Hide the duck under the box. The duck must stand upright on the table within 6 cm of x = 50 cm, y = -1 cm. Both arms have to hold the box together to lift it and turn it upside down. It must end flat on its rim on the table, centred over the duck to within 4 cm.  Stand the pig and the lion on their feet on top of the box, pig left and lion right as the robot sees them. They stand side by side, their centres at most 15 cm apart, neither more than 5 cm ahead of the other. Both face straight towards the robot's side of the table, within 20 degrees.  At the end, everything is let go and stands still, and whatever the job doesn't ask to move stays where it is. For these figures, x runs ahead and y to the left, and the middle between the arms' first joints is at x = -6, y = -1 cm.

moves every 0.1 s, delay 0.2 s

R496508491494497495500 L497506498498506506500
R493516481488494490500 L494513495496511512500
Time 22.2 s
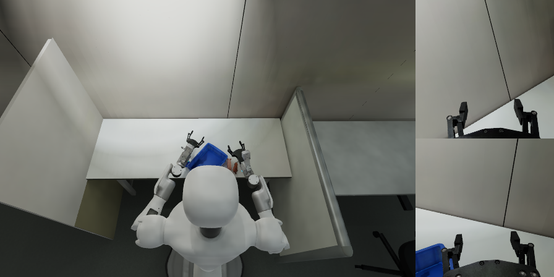C559 R545796418465499594593490534072e590799279 L490783428545489589588521458071e423796298

R491517476487492488500 L489513496496512514500
R490518476487492488500 L490511496496512514500
R490518477487492488500 L489512496495512514500
R490517476487492489500 L491514495495513514500
R490516477487492489500 L490514496496513514500
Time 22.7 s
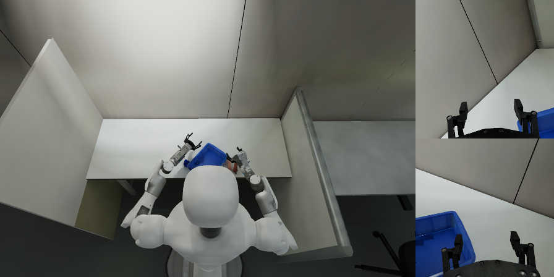C559 R542805409458527587586483547072e598795278 L487790425562506578572534439071e412790301

R490516478487492488500 L490514497496512514500
R490516478487492488500 L490514497496512514500
R490515478487492488500 L490514496495513515500
R491516478487492488500 L489514496495513515500
R491515478488492488500 L489513497496512514500
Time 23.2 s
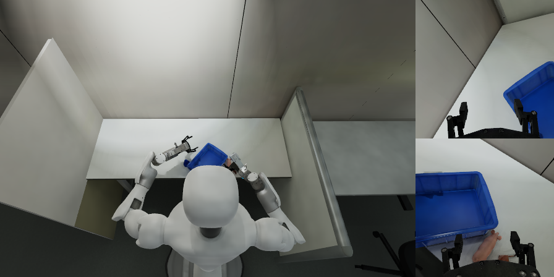C559 R538816396456557569574480564072e606790283 L483798421575530559545543421071e404781308

R491516478487492488500 L490514497496512514500
R490516478487492488500 L490513497496512514500
R495509489493496493500 L490513497496513514500
R498502498 L491513497495513514500
L492513497495512514500
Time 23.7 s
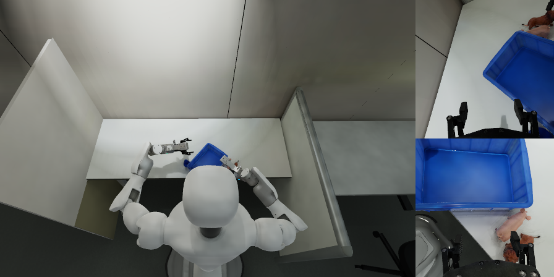C559 R533824385462579548561483577072e609786294 L478806418575554537513543411071e403773318

L492512497496513513500
Re505495502 L492513496495513513500
Re505495503 L491513496495512514500e509476524
R502500501 L492513496496513514500e509474524
L489514496496513515500
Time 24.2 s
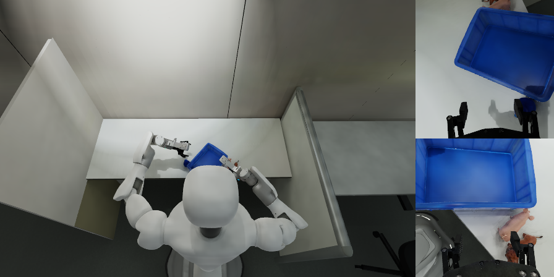C559 R533824385463580547561483577072e610785296 L474813415565575514481533408071e407765329

L491514496495513514500
L492513496495513514500
L490512497496512514500
L489511498497510513500
L490509498497508510500
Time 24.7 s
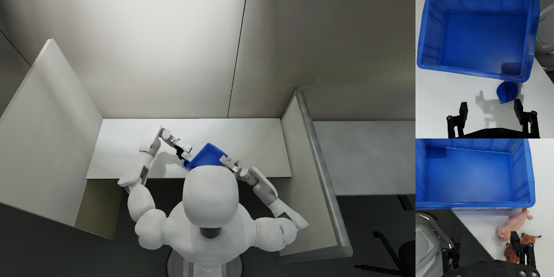C559 R533824385463580547561483577072e610784296 L470820412548587495455519413071e414754340

Re505494502 L494505499498504506500
Re506494503 L493504500499503506500
L495505498498505506500
L496506498498506506500
L493506499498506507500
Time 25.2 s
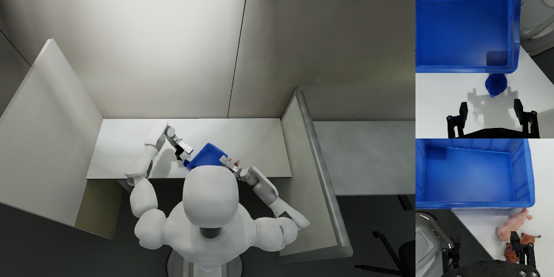C559 R533824385463580547561482577072e611783297 L467824410533593484442507419071e422744347

L494505498498505506500
L494503500500503505500
L497501501
hold
hold
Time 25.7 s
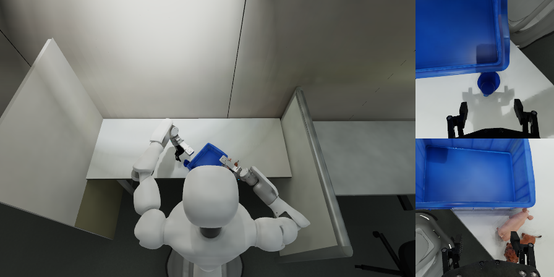C559 R533824385463580547561483577072e611783297 L465827410524595480435500424071e429740350

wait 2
R495510505 L502514497
R491519511 L505529494
R489520510 L506533491
R490518510 L505528492
R491517510 L505523494
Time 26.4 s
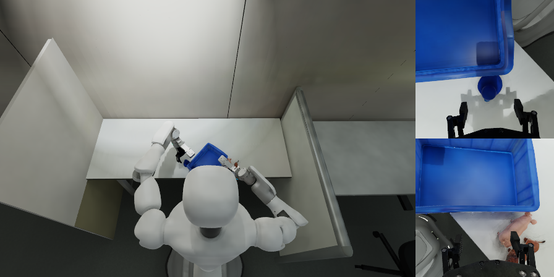C559 R531829388463580547561482577072e609784299 L466833409523595481435500424071e431742350

R492515509 L504519495e510505501
R493512507 L504516496e509502501
R495508504 L498511498
R496507503e500498505 L501508497
R496506504e500498506 L502508497
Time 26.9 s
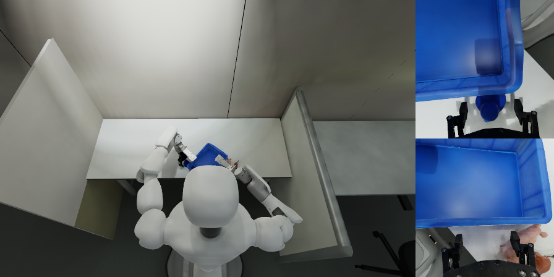C559 R528836392463580547561483577072e605786302 L468843407523595480435500424071e435747350

R497506504 L502508497
R497505504 L502508497
R495505503 L502508498
R496506503 L502508498
R496503502 L501505498
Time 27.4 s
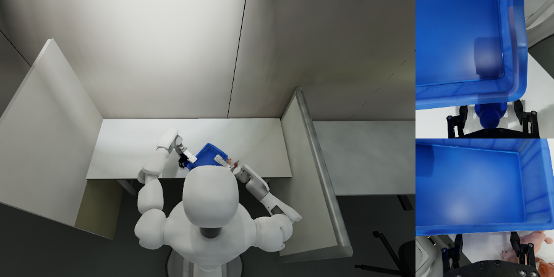C559 R526840394463580547561483577072e604786304 L469846406523595480435500424071e436748350

R498501501 L500503498500500500460
L500501499500500500460
L499501499500500500460e503497501
L499500500500500500460e503497501
L498500500500501501460
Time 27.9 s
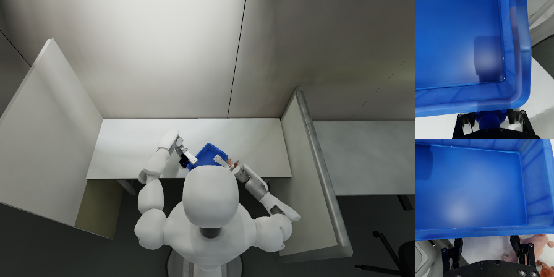C559 R526841395463580547561483577072e603787304 L470848405523595480435500424045e437750350

L500500499499500500460
hold
L502500500
hold
hold
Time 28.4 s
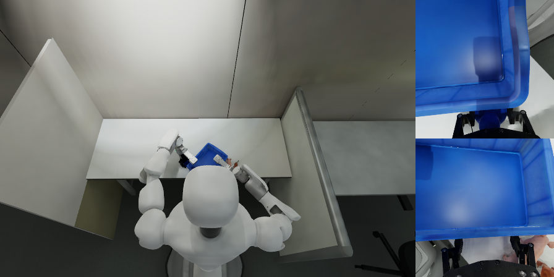C559 R525841395463580547561483577072e603787304 L470848405523595480435500424045e437749350

hold
L497487506
L494474512
L495474514
L496474514
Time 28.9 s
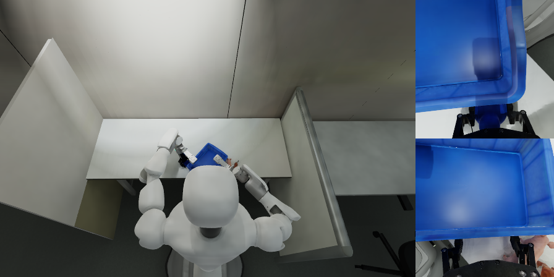C559 R525841395463580547561483577072e603787304 L468845406523595479435499424045e438748350

L495470514
L494465518
L497479511
R493500503500492500500 L492486508501496502490
R486500506500484500500 L494485507500491501490
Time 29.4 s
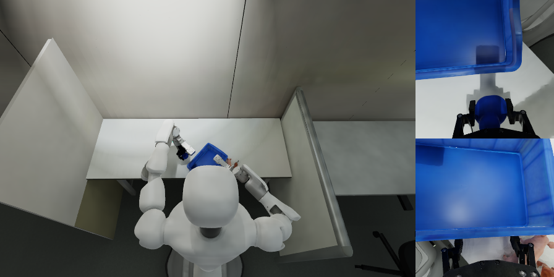C559 R525841395463580547561483577072e603786305 L467831413525595480436501424045e440743351

R487499511501481499500 L496486508500485500490
R487499512501481499500 L498491505500482500490
R488499512500481499500 L500494502500481499490
R486499511500481500500 L499494501500481499490
R485499511501481500500 L498494501500481500490
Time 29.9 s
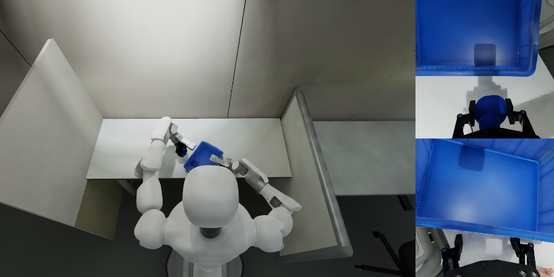C559 R517841397450580533535483592072e603779316 L465826416527595486456500410045e434736351

R486500511501481499500 L499493501500481500490
R480499514500485499500 L499493501500481500490
R474499518500490499500 L500494502500481499490
R469499519500495500500 L501494502500484499490
R470499519 L500494501500486500490
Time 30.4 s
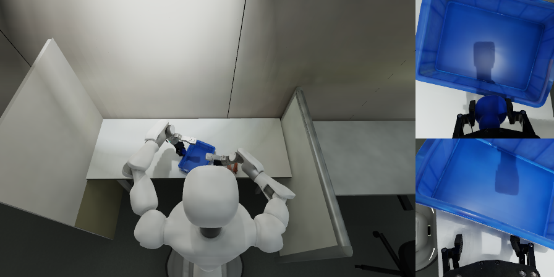C559 R507841402442580516503483598072e594774329 L464824417530595497491500400045e423729349

R473499517 L500495501500488500490
R474499516 L500494502500485499490
R475499515 L500494503500482499490
R500496509 L508495501500490499490
R526493504 L516498499
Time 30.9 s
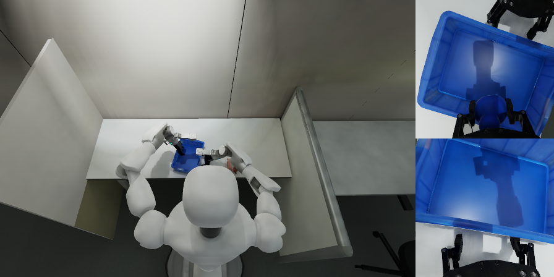C559 R494841410441580514501483599072e578772337 L464822418530595505517500401045e418726346

R532493503 L517499500
R528491499 L521500499
R531489497 L527500499
R536489498 L531500499
R533487496499500500500 L533501499e514509506
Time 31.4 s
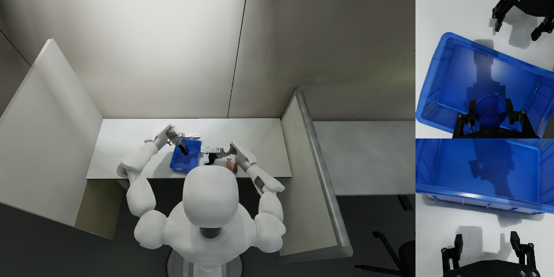C559 R503838412442580514501483599072e584770337 L471821418530595508526500403045e420726347

R532486494 L535501500e516510506
R532485495 L537500500
R532484494 L537500499
R531483491499500501500 L536501500
R531482491 L536501499
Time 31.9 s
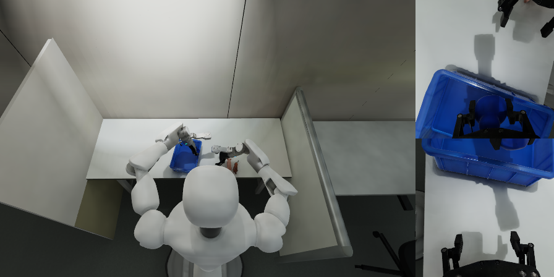C559 R520831409442580513500484599072e598767332 L488822418530595507525500403045e429730350

R530483492 L535507500
R528483491499500500500 L534513500
R525485491 L529515499
R514491497 L518523499
R504496500 L508531500
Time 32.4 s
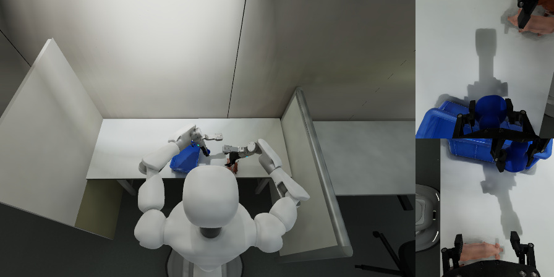C559 R535824404441580511500486599072e609763326 L506825418530595507525500403045e441734352

R500498500e504492501 L502533499
Re504491502 L501521499e505518497
R502499501 L500516500e504516497
L503515499
L501517499
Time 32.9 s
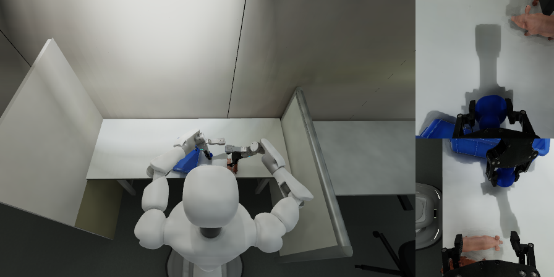C559 R537822404441580511500486599072e611760325 L509837418529595508525500403045e447743352

L500514499
L499510500
L499508500
L500508500
Re503493501 L500508499
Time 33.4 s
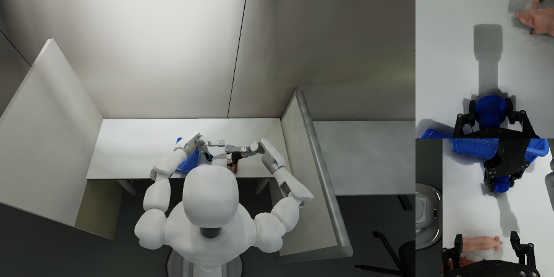C559 R537822404441580511500486599072e611760325 L509844418530595508525500403045e451748351

Re503493501 L500508499
L499508499
L499505499
L500502500
hold
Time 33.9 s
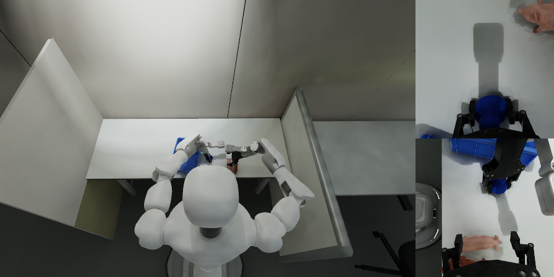C559 R537822404441580512500486599072e612758326 L509848418530595508525500403045e453751350

hold
hold
hold
hold
L500500499500500501514
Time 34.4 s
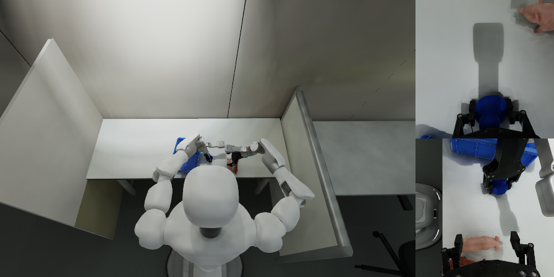C559 R537822404441580511500486599072e612758326 L509848418530595507525500403045e453751350

L500500499500500501513
L500500500500500500511
hold
hold
hold
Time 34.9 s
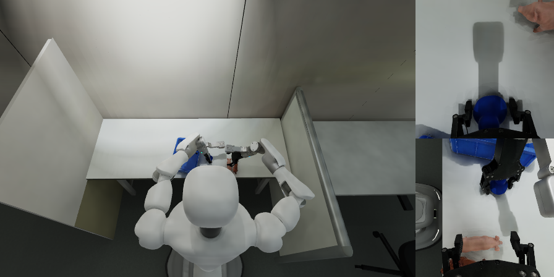C559 R537822404441580511500486599072e612758326 L509848417530595507525499403056e453751350

hold
L495486499
L491472498
L493475501
L494475499
L492470497
L489464500501501499500
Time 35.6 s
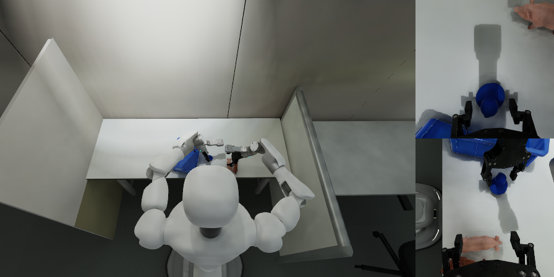C559 R537822404441580511500486599072e612758326 L506841417529595507525500403057e446745352

L482470498501504499514
L474476496500507498514
L471480498500507499509e472489495
Re502494501 L469489498501506499500e473495493
Re502494501 L469496497501507497500
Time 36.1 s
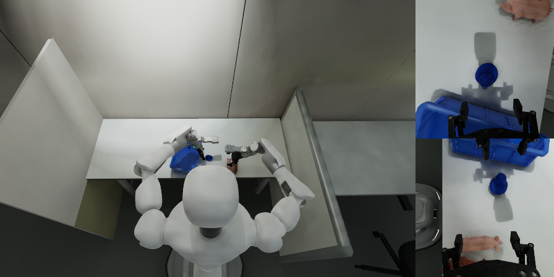C559 R537822404441580511500486599072e612758326 L497826415531595505518499402069e433735351

L464501496500507498500
L463502496500506499500
L464502496500507499500
L464502497500507499500
L464506496500506499500
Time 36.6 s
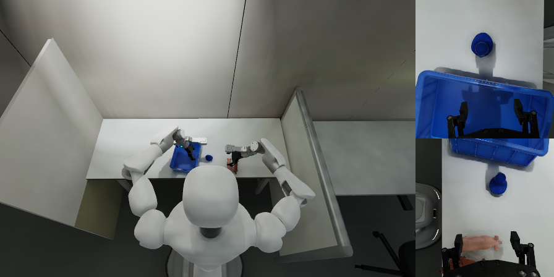C559 R537822404441580512500486599072e612757326 L480825413535594502505500400070e421733347

L465511493500506499500
L468513491499506499500
L475519488499504499500
L481525486
R496501499500501500460 L491518478
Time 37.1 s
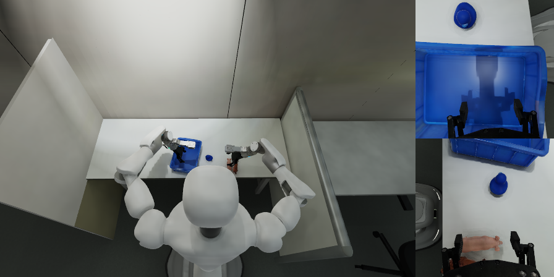C559 R537822404441580511500486599072e612757326 L466828410537593497493500400070e414734344

R491502499500501500460 L498507472
R485503498500500501460 L502500471
R481503497500500501460 L502499470
R478504497499500501471 L503499471
R475504497499500502488 L502500473
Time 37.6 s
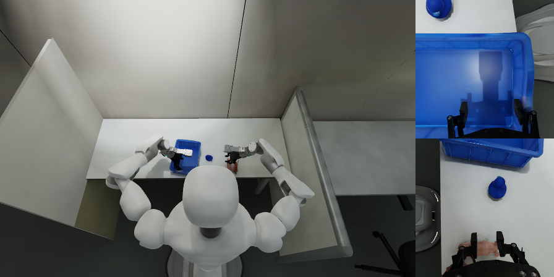C559 R535822404441580513502485599029e612757327 L461834400537593497492500400070e405735339

R473506497 L497486489500501499500
R472506497 L492472504501501498500
R479504497500500501500 L493476511e493497493
R482504497 L485486511502500495500e490504490
R481504497500500501500 L474492512503499491500
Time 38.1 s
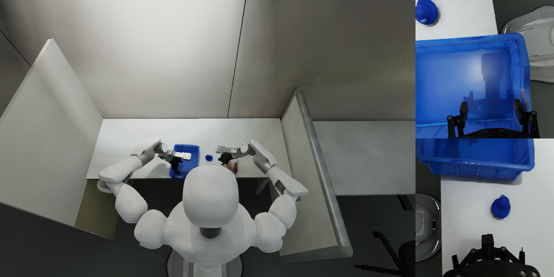C559 R522824404439579513503486599000e606760330 L460828392538592497491500400070e398731332

R477503497500500502500 L466493515503497491500
R479504498 L467496514503498491500
R478504497 L466500515503499492500
R480504498499500501500 L466502512502498493500
R487504498 L478501508502498495500
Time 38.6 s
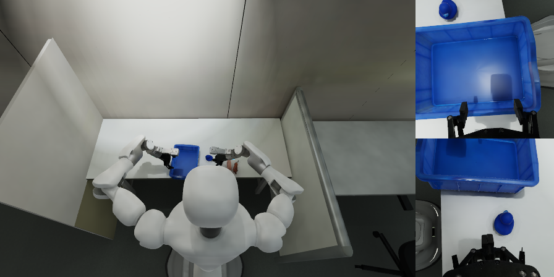C559 R513825403438577514504485599000e602763331 L449824398551586501491507401070e393733328

R490503499 L482504507502499496500
R489503499500501501500 L485505507501500495500
R489503498 L485506507501499496500
R491502497 L488504506501499497500
R492501498 L490503504501499497500
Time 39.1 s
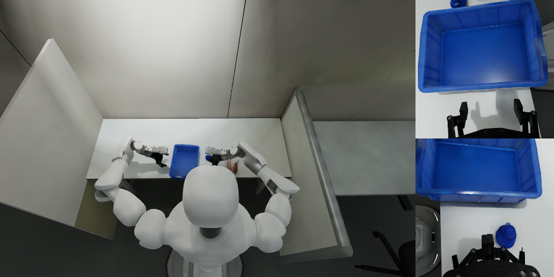C559 R506826403437577514505485599000e598764333 L437825402559581505493511401070e393738327

R493501499 L493503504
R494502499 L494503503500500498500
R495502499 L495502503501500497500
R495502499 L493503503
R495502499 L494502503500500498500
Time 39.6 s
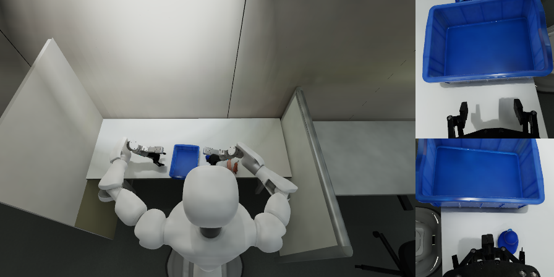C559 R503827403437576514505486599000e597765334 L432827405563577507495513401070e395741329

R496502499 L498501502
R498501499
R499501499
R499501499
hold
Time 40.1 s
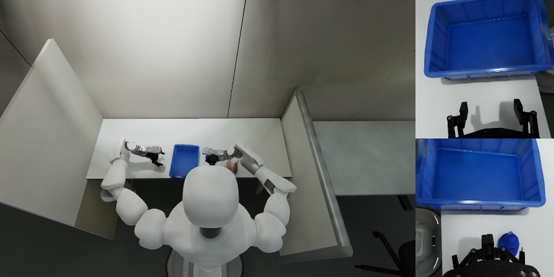C559 R501827403437576514505486599000e595766334 L430828406565576507495513401070e397744330

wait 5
R491511501500501501500 L509510502
R482521503 L518521504
R479527502 L523526502500502500500
R480526504500501500500 L521527502
R483522503 L516523502
R486518502499501500500 L513519501
R489510502 L511510500
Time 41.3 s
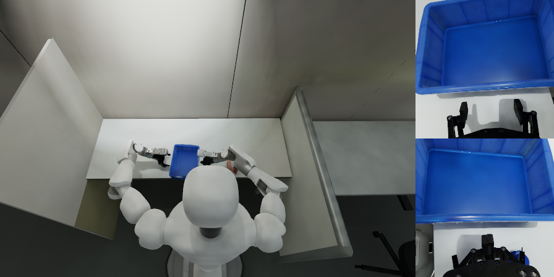C559 R492838404436576515506486599000e586770336 L440837408565575507494514401070e403748334

R490504501 L511504499
R490500501 L509501498
R491500502 L507500499
R491499502 L508500499500502500500
R489497500501498501500 L511499498
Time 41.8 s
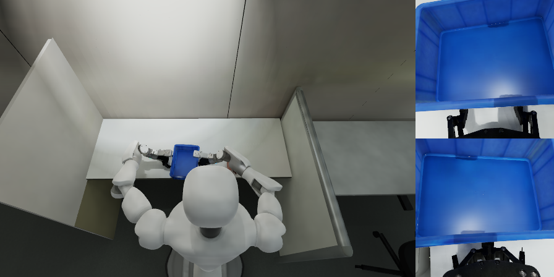C559 R487842405437576515507487599000e580772337 L445841408565576507494514401070e405750335

R489496499 L512499498
R490495498 L512499498
R490488497 L512492498500502498500
R490481497 L512486498500502498500
R490468498509498504500 L511473498508503496500
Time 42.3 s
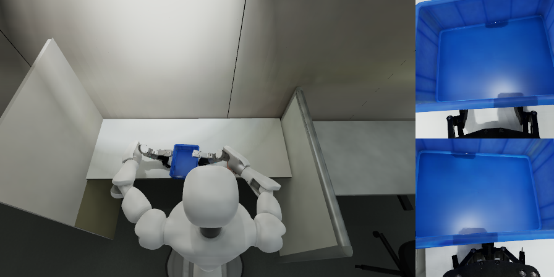C559 R487843406438577515507486599000e579772337 L445841408564577507494514401071e404749334

R489458499517497506500 L511465499516503493500
R490454495519496506500 L513459496518504492500
R492453494519496506500 L514457494518504492500
R495452493519495506500 L517454493519504492500
R497452491519495506500 L519455491519504492500
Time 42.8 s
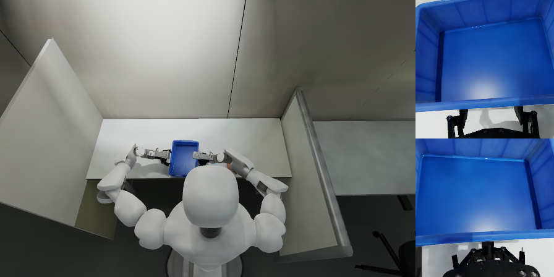C559 R487828406435570531506465593000e589771334 L445828408568570522494535406071e393742326

R495470492512496504500e513502491 L517471493511504494500
R492486493503497503500 L514489494503504497500
R491493495500498503500 L512495496500503498500
R491493495501498502500 L512496497500503498500
R491493496501498502500 L512495497501503498500
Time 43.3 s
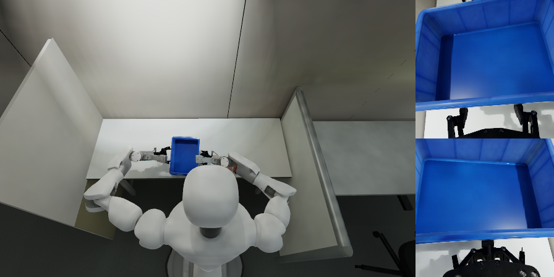C559 R488816405432560542505447585000e597770330 L447815407573560533496553415071e386738316

R491493495500498502500 L512495497501503499500
R491493495500498502500 L512496497500503499500
R491492495501498502500 L512496497500503498500
R490492496501498502500 L512496497501502498500
R491493496501497502500 L512496497501502498500
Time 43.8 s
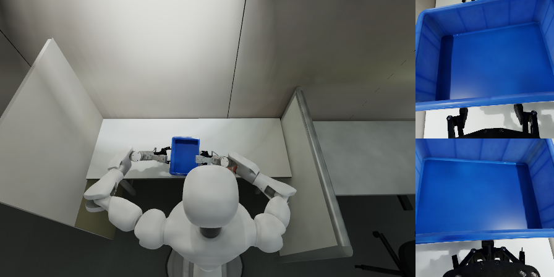C559 R488816405432560542505447585000e597771330 L447815407573560533495553415071e386738316

R491493495500497502500 L512496496500503498500
R491493495500498502500 L512496497500503498500
R491493496501498503500 L512496497500503498500
R495477493509496504500 L517480494508504496500
R500462490517495505500 L522464491516505494500
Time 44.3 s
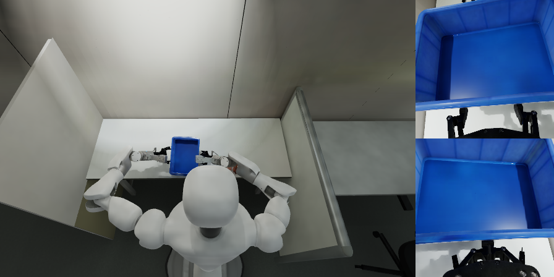C559 R488816405432560542505447585000e598770329 L447815407573560533495553415071e385738315

R503458487519494505500 L525460488519506493500
R505462485519494504500 L527464486519506493500
R506467484519493504500 L528469484519506494500
R507471482519493504500 L529473482518507494500
R509476482518493503500 L530476481518508494500
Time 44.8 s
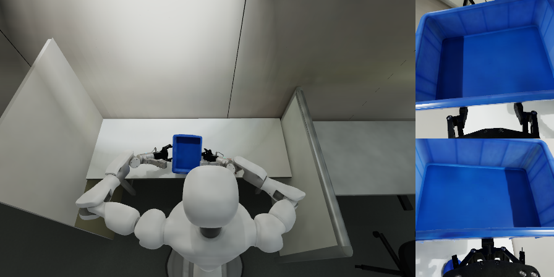C559 R494801403427542553504424565000e608768323 L452801405578543546497576435071e381737307

R509478481518492503500 L530479480518507495500
R509484481518492503500 L531484480518507495500
R510489481518493503500 L531490480518508496500
R510492480518493502500 L531493480517508497500
R510491482518492501500 L532493480517508497500
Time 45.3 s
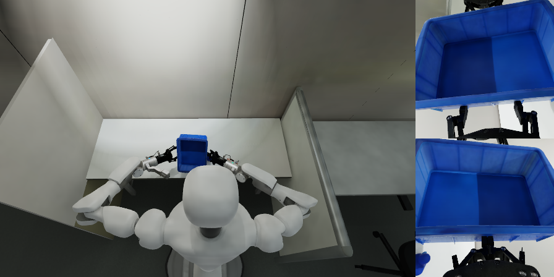C559 R501792399421522557502408538000e617764314 L461791400583522551498593462071e380738302

R510493483518492501500 L531495480517509497500
R511497485518492501500 L532498479517510497500
R508499484517491501500 L529501481517510498500
R507498485517491500500 L528500482517510499500e508516512
R505498486517490499500 L527500484517510500500e508516512
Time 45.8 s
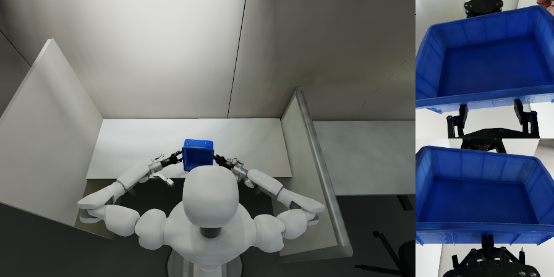C559 R511789392415500552500400500000e623762307 L471788394589501546499600500071e381742306

R504497487517489499500 L525500485517511499500
R502496489517489499500e495506503 L523500485516511500500
R499496491516489498500e494507506 L520499488516511501500
R496495493516490498500 L517499490517511502500
R494494494517490498500 L516498492517510503500
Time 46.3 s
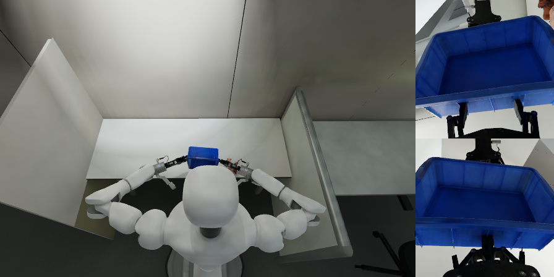C559 R516789388408491538498404471000e623762307 L477788390594490534500596529071e385747311

R492493495517489497500 L513497493517510503500
R491493496517489497500 L512498494518510504500
R490493497517490497500 L512498495518510504500
R490493496517491496500 L511498495517509505500
R490492496518491495500 L511497495517508506500
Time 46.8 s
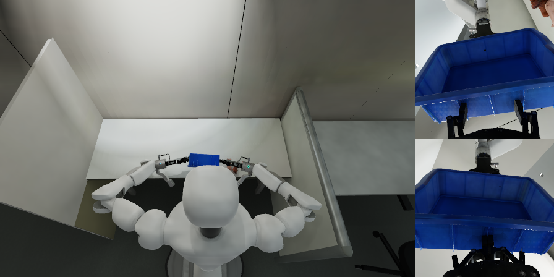C559 R518789387402490519497418443000e620763312 L479788388598488516500582557071e389750317

R490492496518491495500 L511497495518508506500
R489491496516491494500 L510497496517509507500e505500507
R489492495516490493500 L510496497516509507500e504499507
R491491495516490493500 L509493499516508508500
R491493496515491491500 L509495499516507510500
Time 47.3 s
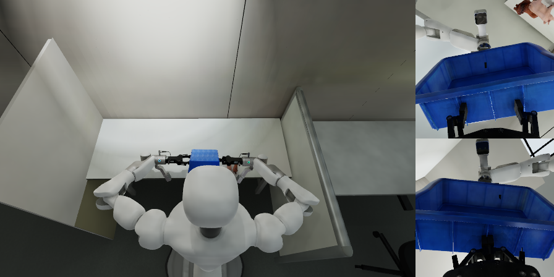C559 R518790387400501503497442418000e617760318 L480789387600501500500558581071e391748321

R492495501514491490500 L510497504515507510500
R492496505513491490500 L510501507514508511500
R494502511513493489500 L512506514514507512500
R494507515514493489500 L512510518514506512500
R495512519513494488500 L513515522514505513500
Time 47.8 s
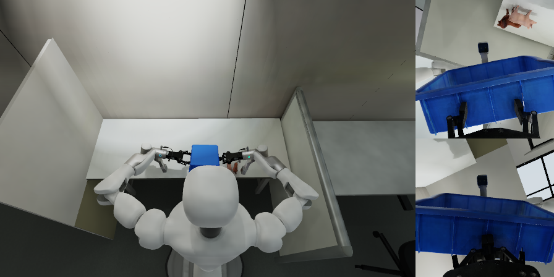C559 R519792390403524494497466406000e615755325 L480791390597523492500535594071e393744325

R495514522513495488500 L513518524514505513500
R495517521512495489500 L513519524513504511500
R495520519511496490500 L513521522511503510500
R493514513508497493500 L513516516508502508500
R493516513508498493500 L512516515509502508500
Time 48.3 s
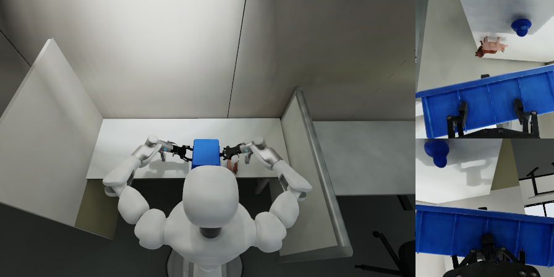C559 R522803402413549496498489401000e608751333 L481803402587548494500512599071e401742334

R493521515510498491500 L512521518511502509500
R493517511507498493500 L512517513508502507500
R492518509506498493500e488491511 L512519511507501508500
R492524510507499490500e487489512 L511525512508501511500
R493521506506498490500 L513520509506502509500
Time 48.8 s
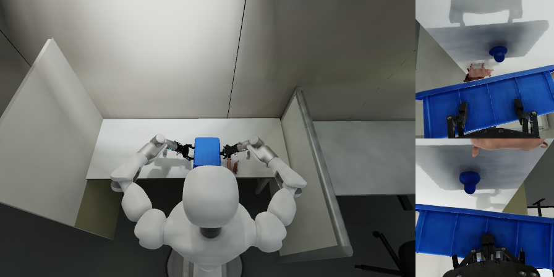C559 R523815410423564504498504400000e602750337 L482815410577564502500497600071e407743339

R492521503504499490500 L512519505505501509500
R491522502503500490500 L511521504505500510500
R490520499503499491500e486490510 L511520501504501509500
R490509498502498496500e490487509 L511509500502501505500e511492507
R490506496500498495500 L511506498501501505500e511489508
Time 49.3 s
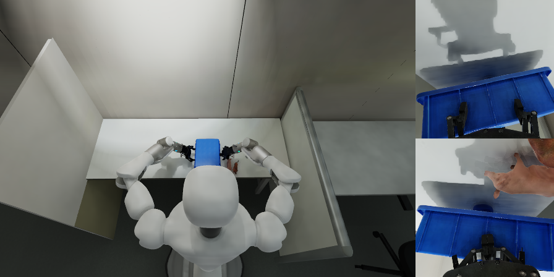C559 R525829415439578511498513401000e597748341 L483829415561578510500488599071e412743342

R490508497500500493500 L510506499501501506500
R489508497500499494500 L510507498501501506500
R489506496500499496500 L510506498501501505500
R490505497500499497500e488489507 L511503498501502503500
R489503497500499497500e488488507 L511502498501502502500
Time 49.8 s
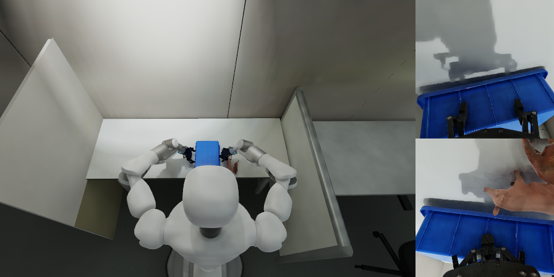C559 R525836415450586513499514401000e593744344 L482836415550586512500487599071e417740345

R490501498 L511502498e510494505
R489502497 L512503498e510495505
R489503497500498503500 L511503498
R488501497500498503500 L510501497
R488499496e495497502 L510499496
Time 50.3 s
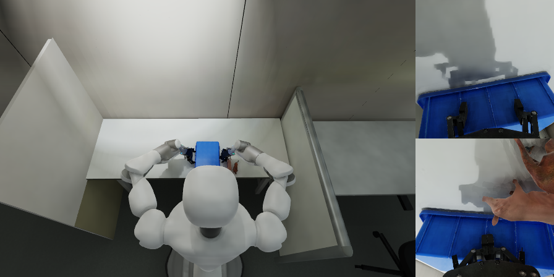C559 R525839415455588513499514401000e590742345 L483839415546588512500486599071e420739347

R488498496e495496502 L510499496
R488497496 L510499496
R488497496 L510499496
R488497496 L510499496
R488497496 L510499496
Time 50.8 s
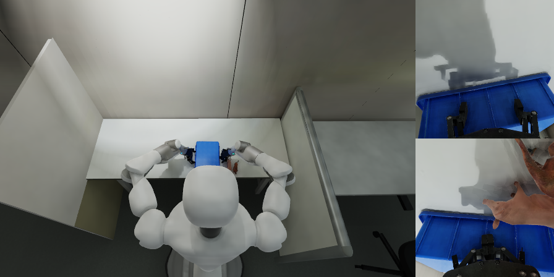C559 R525840415455588513499514401000e589741346 L483839416546588513500486599071e420739347

R488497496 L510499496
R488497496 L510499496
R488497496 L510498496
R488497496 L510498496
R488497496 L510499496
R488497496 L510499496
R494496499 L504498499
R500496501 L498497501
R509489501499500501500 L486491500
R517482500498503500500 L473486498
R516485501 L475489499
R507492500497505498500 L478487496
R503495499495508497500 L475482493
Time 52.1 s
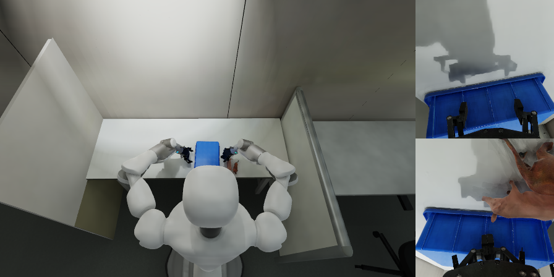C559 R529835415453588512499512401000e591739345 L477836415548587512501486599071e416737345

R501494501494510497500 L469479494e480479489
R501494500494510497500 L471478493e481479488
R501493501495510497500 L471477492
R501493501495510496500 L471476492
R499494500495510496500 L471477491
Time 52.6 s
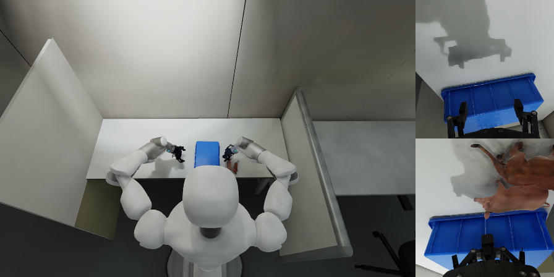C559 R531834414459591509485504401000e592737345 L465827413548587512501486599071e408730340

R500494501495510497500 L471477492
R501494501495510497500 L472477492
R502493501495512496500 L472476492
R501492501495513495500 L473477492
R500493501497509496500 L481484494
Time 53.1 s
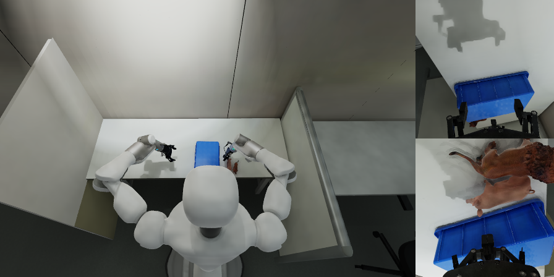C559 R532832413468595506464494407000e589735347 L450814408548587511502486599071e397723331

R500493501496511496539 L492494497
R502493500494515495539 L498499498
R501492500495516494530 L499500499
R502493499495516494510 L498500499
R501494497495516494500e489495503 L498501499
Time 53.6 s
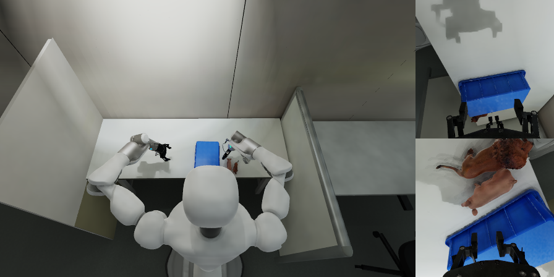C559 R533829413479598504442491419033e585735348 L444809406548587512501486599071e394721327

R502495497496516494500e489494503
R506494498497516492500
R505495497496516492500
R503495497497516492500
R509496499499516490500
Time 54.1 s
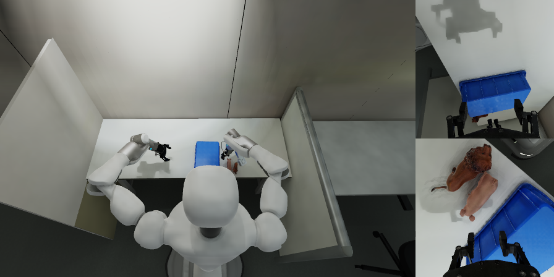C559 R534827411490599500421492439038e581734349 L444809406548587512502486599071e394721327

R509498497499516491500
R506498496498516492500
R507499497499516491500
R507499498500516490500
R507500496500515491500
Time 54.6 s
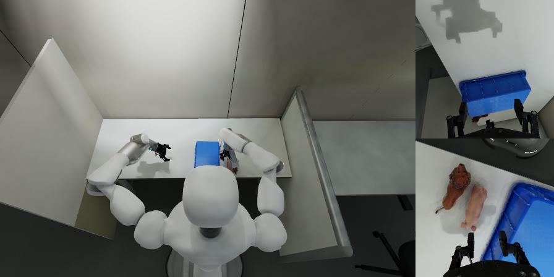C559 R535826407504600495405502469038e572727351 L443809406548587512502486599071e394721327

R506500497501515491500e495505501
R505500496501516491500e497509501
R499501492500517493500
R500500496500509496500
R501500500
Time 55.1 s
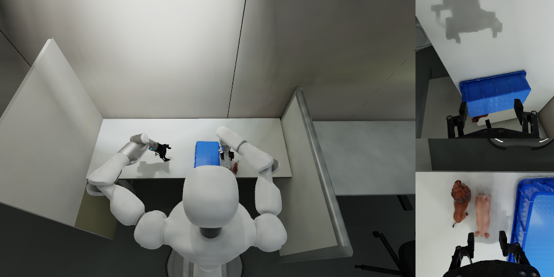C559 R538826404518598492402518499038e566727351 L443809406548587512502486599071e394721327

R502500501
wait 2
R505514500496499499500
R507526500493499498500
R505527499494500498500
R504521500
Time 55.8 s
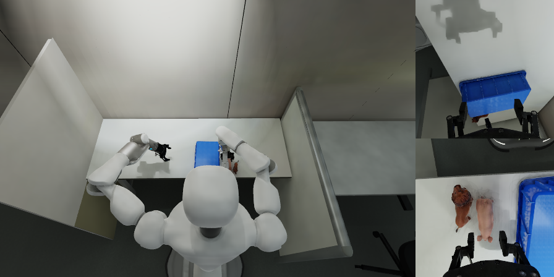C559 R539829404521597487402521501038e563731351 L443809406548587512502486599071e394721327

R504517500
R503515499499499500500
R502512499e494518497
R501508500
R498506499
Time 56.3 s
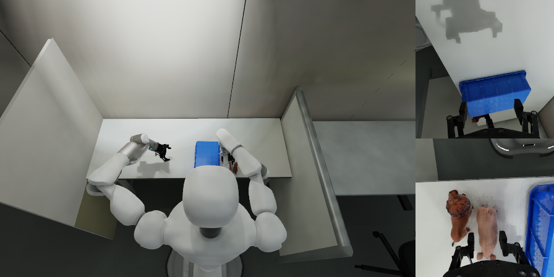C559 R541838404522596483403522500038e557742350 L443809406548587512502486599071e394721327

R500506500
R499507499
R500507500
R501507500e493511497
R500504500500500500462
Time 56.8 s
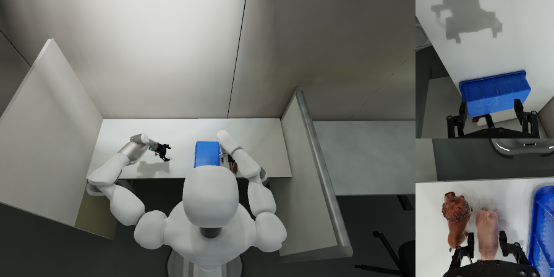C559 R542843404522596483403522500038e556747349 L443809406548587512502486599071e394721327

R498501499499501501462
R498500500500500500471
R498500500500500500472
R498500500500500500472
hold
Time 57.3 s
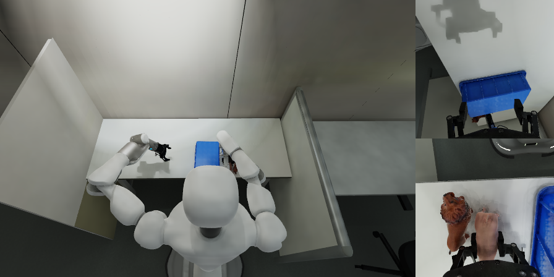C559 R543844404522596483403523500029e555749349 L443809406548587512502486599071e394721327

hold
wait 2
R500489500501504500490
R500479500503508500490
R501476502505513500490
R500481500505517500490
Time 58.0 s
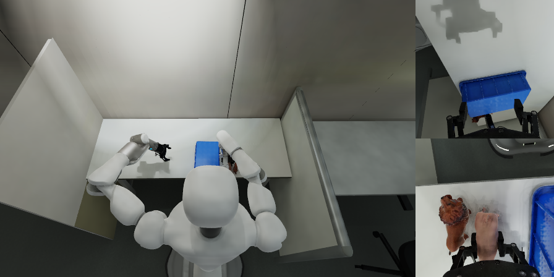C559 R542842403522596483403523505028e557746349 L443809406548587512502486599071e394721327

R500484500505518500490
R500484500506518500490
R500484500506518500490
R500484500505518501490e512477500
R500484500505518501490e510477499
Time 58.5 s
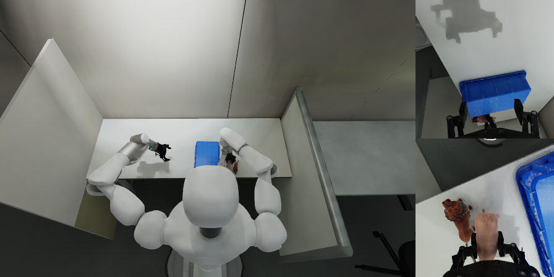C559 R542833404517598487410521538028e568735351 L443809406548587512502486599071e394721327

R505484502505518499490
R501485500505519500490
R499485500505519501490
R495485500504518502490
R494485500504519502490
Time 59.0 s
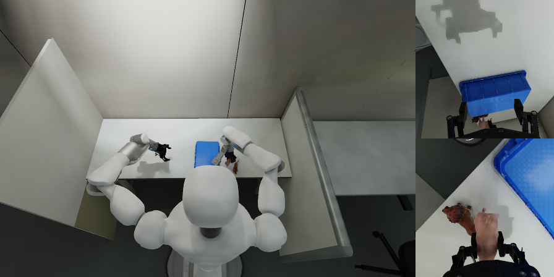C559 R541826404512599491429515569028e574726350 L443809406548587512502486599071e394721327

R491487499504519502490
R490489499504519502490e500486498
R487492499504518502490e497488499
R489494500504518500490
R486497498503519502490
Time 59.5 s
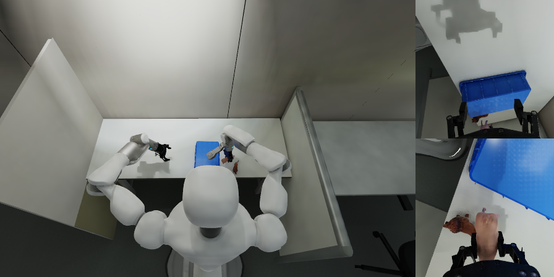C559 R537820403506600495458507590028e577721349 L443809406548587512502486599071e394721327

R485497498503518503490
R486498498502518503490
R486500498502519503490
R485500498502519503490
R485500497501519503490
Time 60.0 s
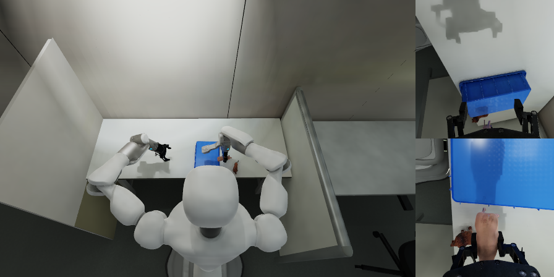C559 R530818403502600500492501600028e577721349 L443809406548587512502486599071e394721327

R485500498501519503490
R485501498502519504490
R485501497501519504490
R485500496500519504490e503516500
R484500497501519505490e500507500
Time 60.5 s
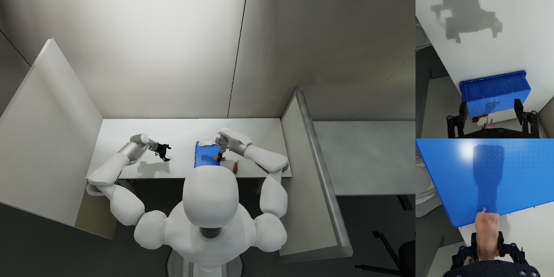C559 R523818403498600504525497597028e579726349 L443809406548587512502486599071e394721327

R485500498501519504490
R488500499501518503490
R488499500501518503490
R486500498500519504490
R486501498500519505490e496493501
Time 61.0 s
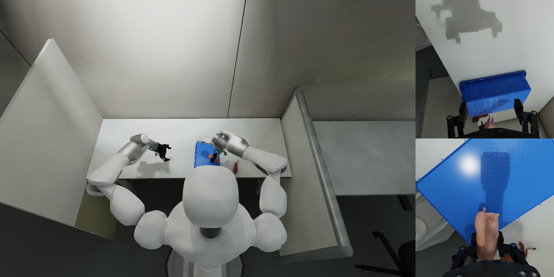C559 R514818402491599507561499579028e578729350 L443809406548587512502486599071e394721327

R486500499500518505490e494486501
R490499501501518503490
R488500500500518504490
R487500499500518504490
R486500499500518504490
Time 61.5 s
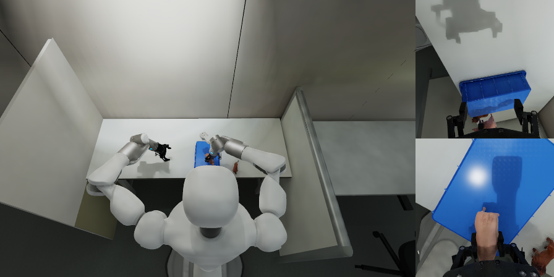C559 R507818401485598511585507553028e577730350 L443809406548587512502486599071e394721327

R480503493497519509490e503565491
R480503494496520509490
R484503497497519507490
R484506496498518507490
R488507497498516506490
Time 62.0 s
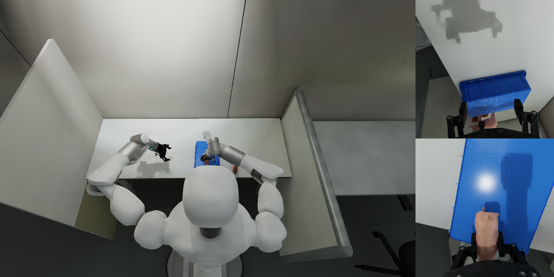C559 R500819401482597516597514521028e578751347 L443809406548587512502486599071e394721327

R492506497498510504490
R496506499499505502490
R498506499e497514495
R498507500e497515494
R497508498
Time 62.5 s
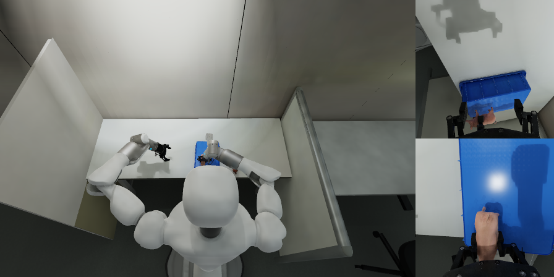C559 R496822400479596518598521501028e576757345 L443809406548587512502486599071e394721327

R499507499500501501490
R499505500
R500503500
hold
hold
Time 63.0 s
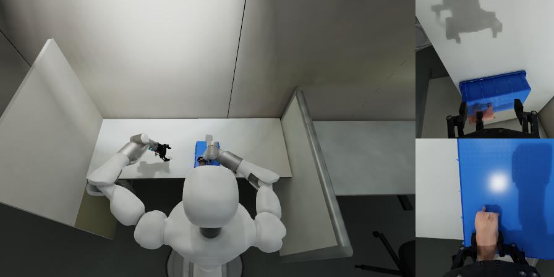C559 R495825400478596518597522500028e575761344 L443809406548587512502486599071e394721327

hold
R500501500500501500514
R500500500500500500514
R500500500500500500512
hold
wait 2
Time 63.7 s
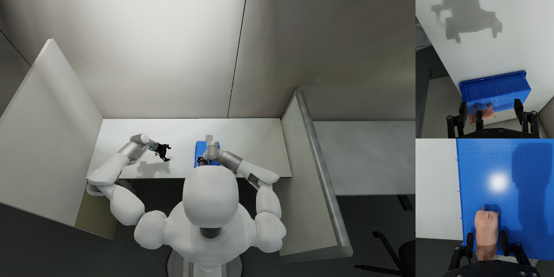C559 R495825400478596518597522499041e576761344 L443809406548587512502486599071e394721327

hold
R506483500
R512467500
R523469504502502500500
R531482503502503499500
R535490501502504498500
R519494499
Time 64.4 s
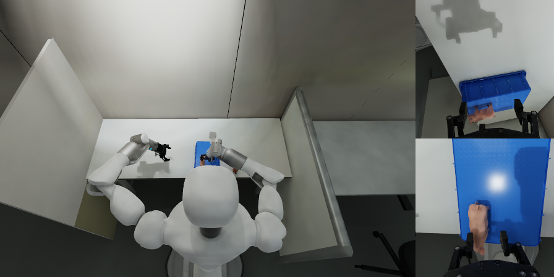C559 R500817400479596518597522498041e580758344 L443809406548587512502486599071e394721327

R520499500502503498500
R529501500502505498500
R538503501503506497500
R524502500502503498500
R523502499502503498500
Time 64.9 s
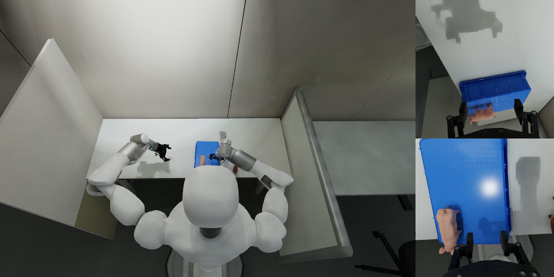C559 R517815401484596524598518491041e592758340 L443809406548587512502486599071e394721327

R530502500503505498500
R537503501503506498500e526492487
R523502500502503499500e517491493
R523505500502503498500
R528510500503505498500
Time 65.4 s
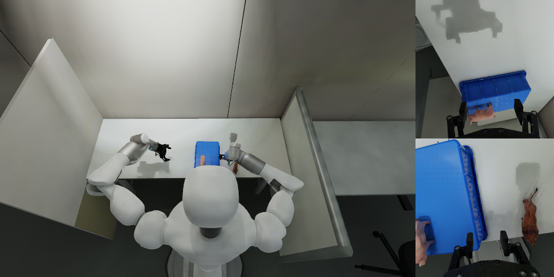C559 R532816401490595529597515484041e602757334 L443809406548587512502486599071e394721327

R533513499503506498500
R522510498502503498500
R517509499501503499500
R515509499502503499500
R516510499502503499500
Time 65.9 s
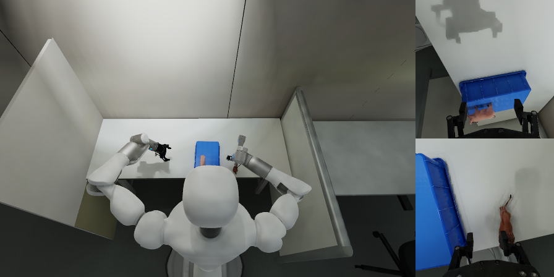C559 R545820402495594534596513477041e610756329 L443809406548587512502486599071e394721327

R512508498
R511506499500502499500
R508505499
R507505499501501499500
R508504500e504495498
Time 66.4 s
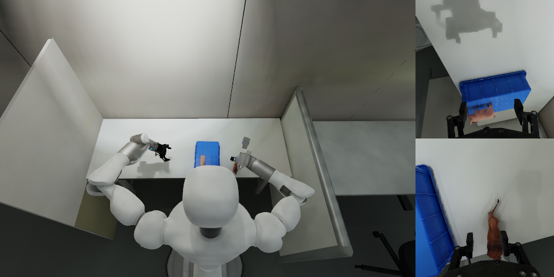C559 R551824402498593536596513473041e613757326 L443809406548587512502486599071e394721327

R506504499501501500500e504495498
R507503500
R504502500
R502501499
hold
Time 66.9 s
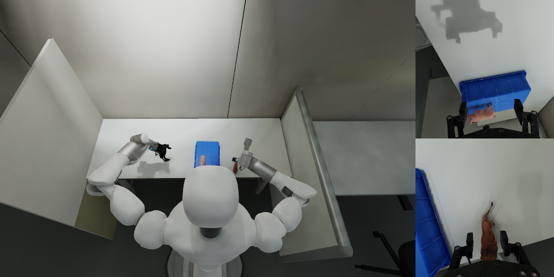C559 R554826402499592538595513472041e614756324 L443809406548587512502486599071e394721327

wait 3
R499513501
R498523502500499499500
R498525500
R498519500
R498515500
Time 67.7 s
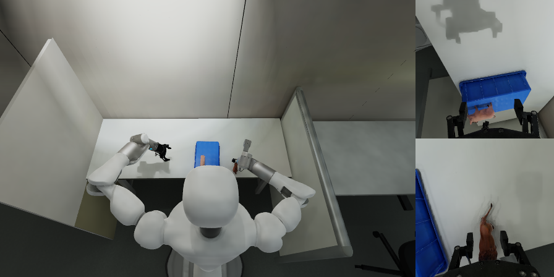C559 R554830402499592538595512473041e614757324 L443809406548587512502486599071e394721327

R498513500
R498511500
R498507500
R498506500
R498507501
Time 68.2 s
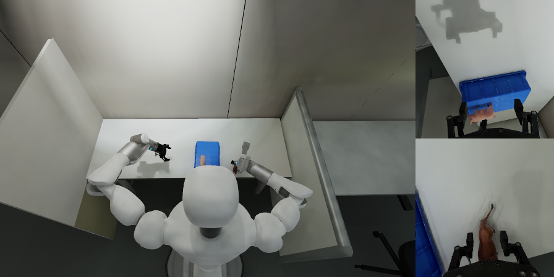C559 R554838402499592538596512473041e612760325 L443809406548587512502486599071e394721327

R499508501
R498507500
R499505500
R499503500500499501460
R499501501500499500460
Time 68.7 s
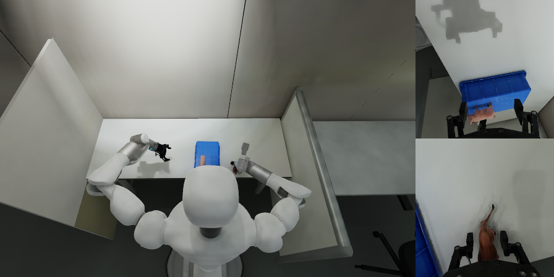C559 R553841402499592538596512473041e611761325 L443809406548587512502486599071e394721327

R501501500500500500472
R500500500500500500478
R500500500500500500478
R500500500500500500478
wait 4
R500483500
R500467500500498500490
R498450504501495500490
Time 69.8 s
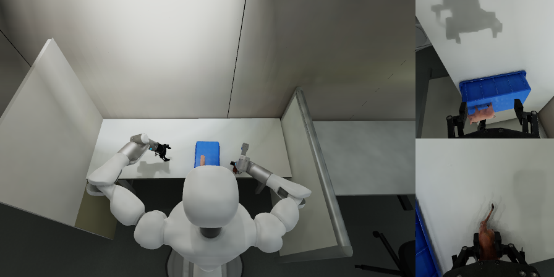C559 R553841402499593537596512474022e611760325 L443809406548587512502486599071e394721327

R497444504501494500490
R480451506502493501490
R464462505502493501490
R457480503501494501490
R460492504501495500490
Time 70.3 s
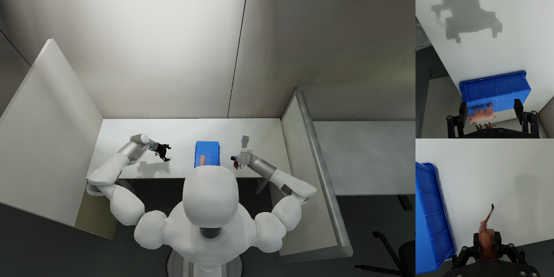C559 R549820402496593537598511482022e612754327 L443809406548587512502486599071e394721327

R463499503500496500490
R478498502
R479498502500497500490
R470499503500496500490
R464499502500495500490
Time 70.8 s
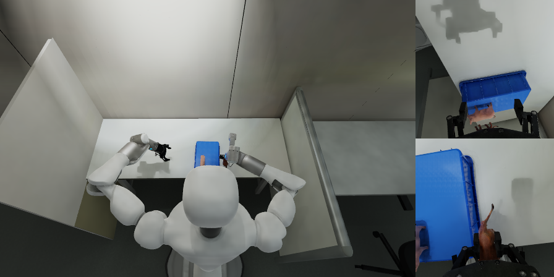C559 R531816403493593537599512490022e602755335 L443809406548587512502486599071e394721327

R479499502
R484503502501498500490
R484506502
R482506500500498501490
R486505501e491497505
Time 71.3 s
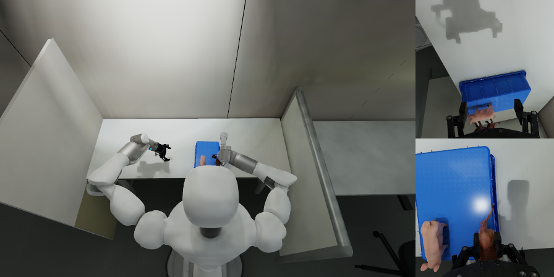C559 R519817404491593537599512495022e594755340 L443809406548587512502486599071e394721327

R490504501500498500490e493496505
R495504501
R497505501
R498507500
R498507500
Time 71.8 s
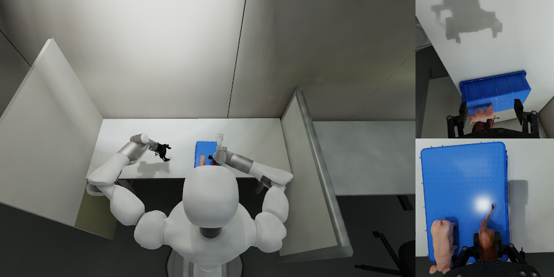C559 R514820404490593537599512498022e590756342 L443809406548587512502486599071e394721327

R498507500
R498505500
R498502499
hold
hold
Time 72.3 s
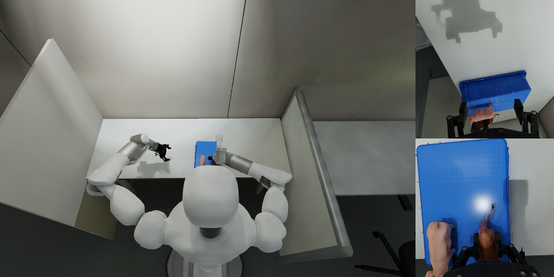C559 R514823404490593536599512498022e590757341 L443809406548587512502486599071e394721327

hold
R499500500500500500518
R499500500500500500518
R499500500500500500515
hold
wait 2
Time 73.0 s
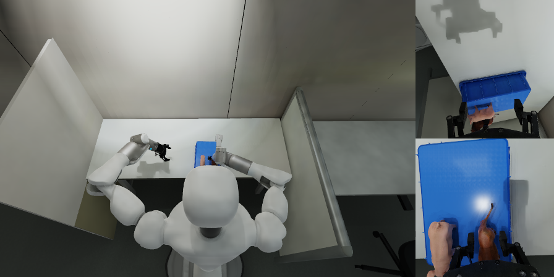C559 R513823404490593536599512498038e590756341 L443809406548587512502486599071e394721327

hold
R502488500
R503476500501500501500
R504463502506500503500
R506458500510500504500
R508456496511500504500
R510457493511500504500
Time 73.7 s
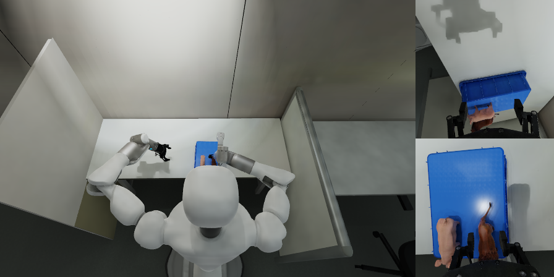C559 R515813404488591541599514498038e593754341 L443809406548587512502486599071e394721327

R506474495507499502500
R501491498
hold
hold
hold
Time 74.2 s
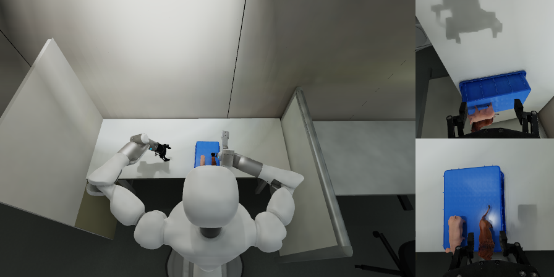C559 R518800402484585551598518500038e601751338 L443809406548587512502486599071e394721327

hold
hold
hold
hold
hold
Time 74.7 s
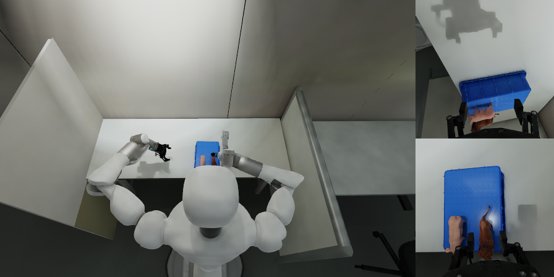C559 R518800402484585551598518500038e601751338 L443809406548587512502486599071e394721327

hold
hold
hold
hold
hold
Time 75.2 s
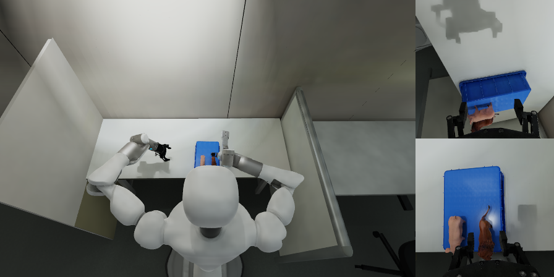C559 R518800402484585551598518500038e601751338 L443809406548587512502486599071e394721327

done
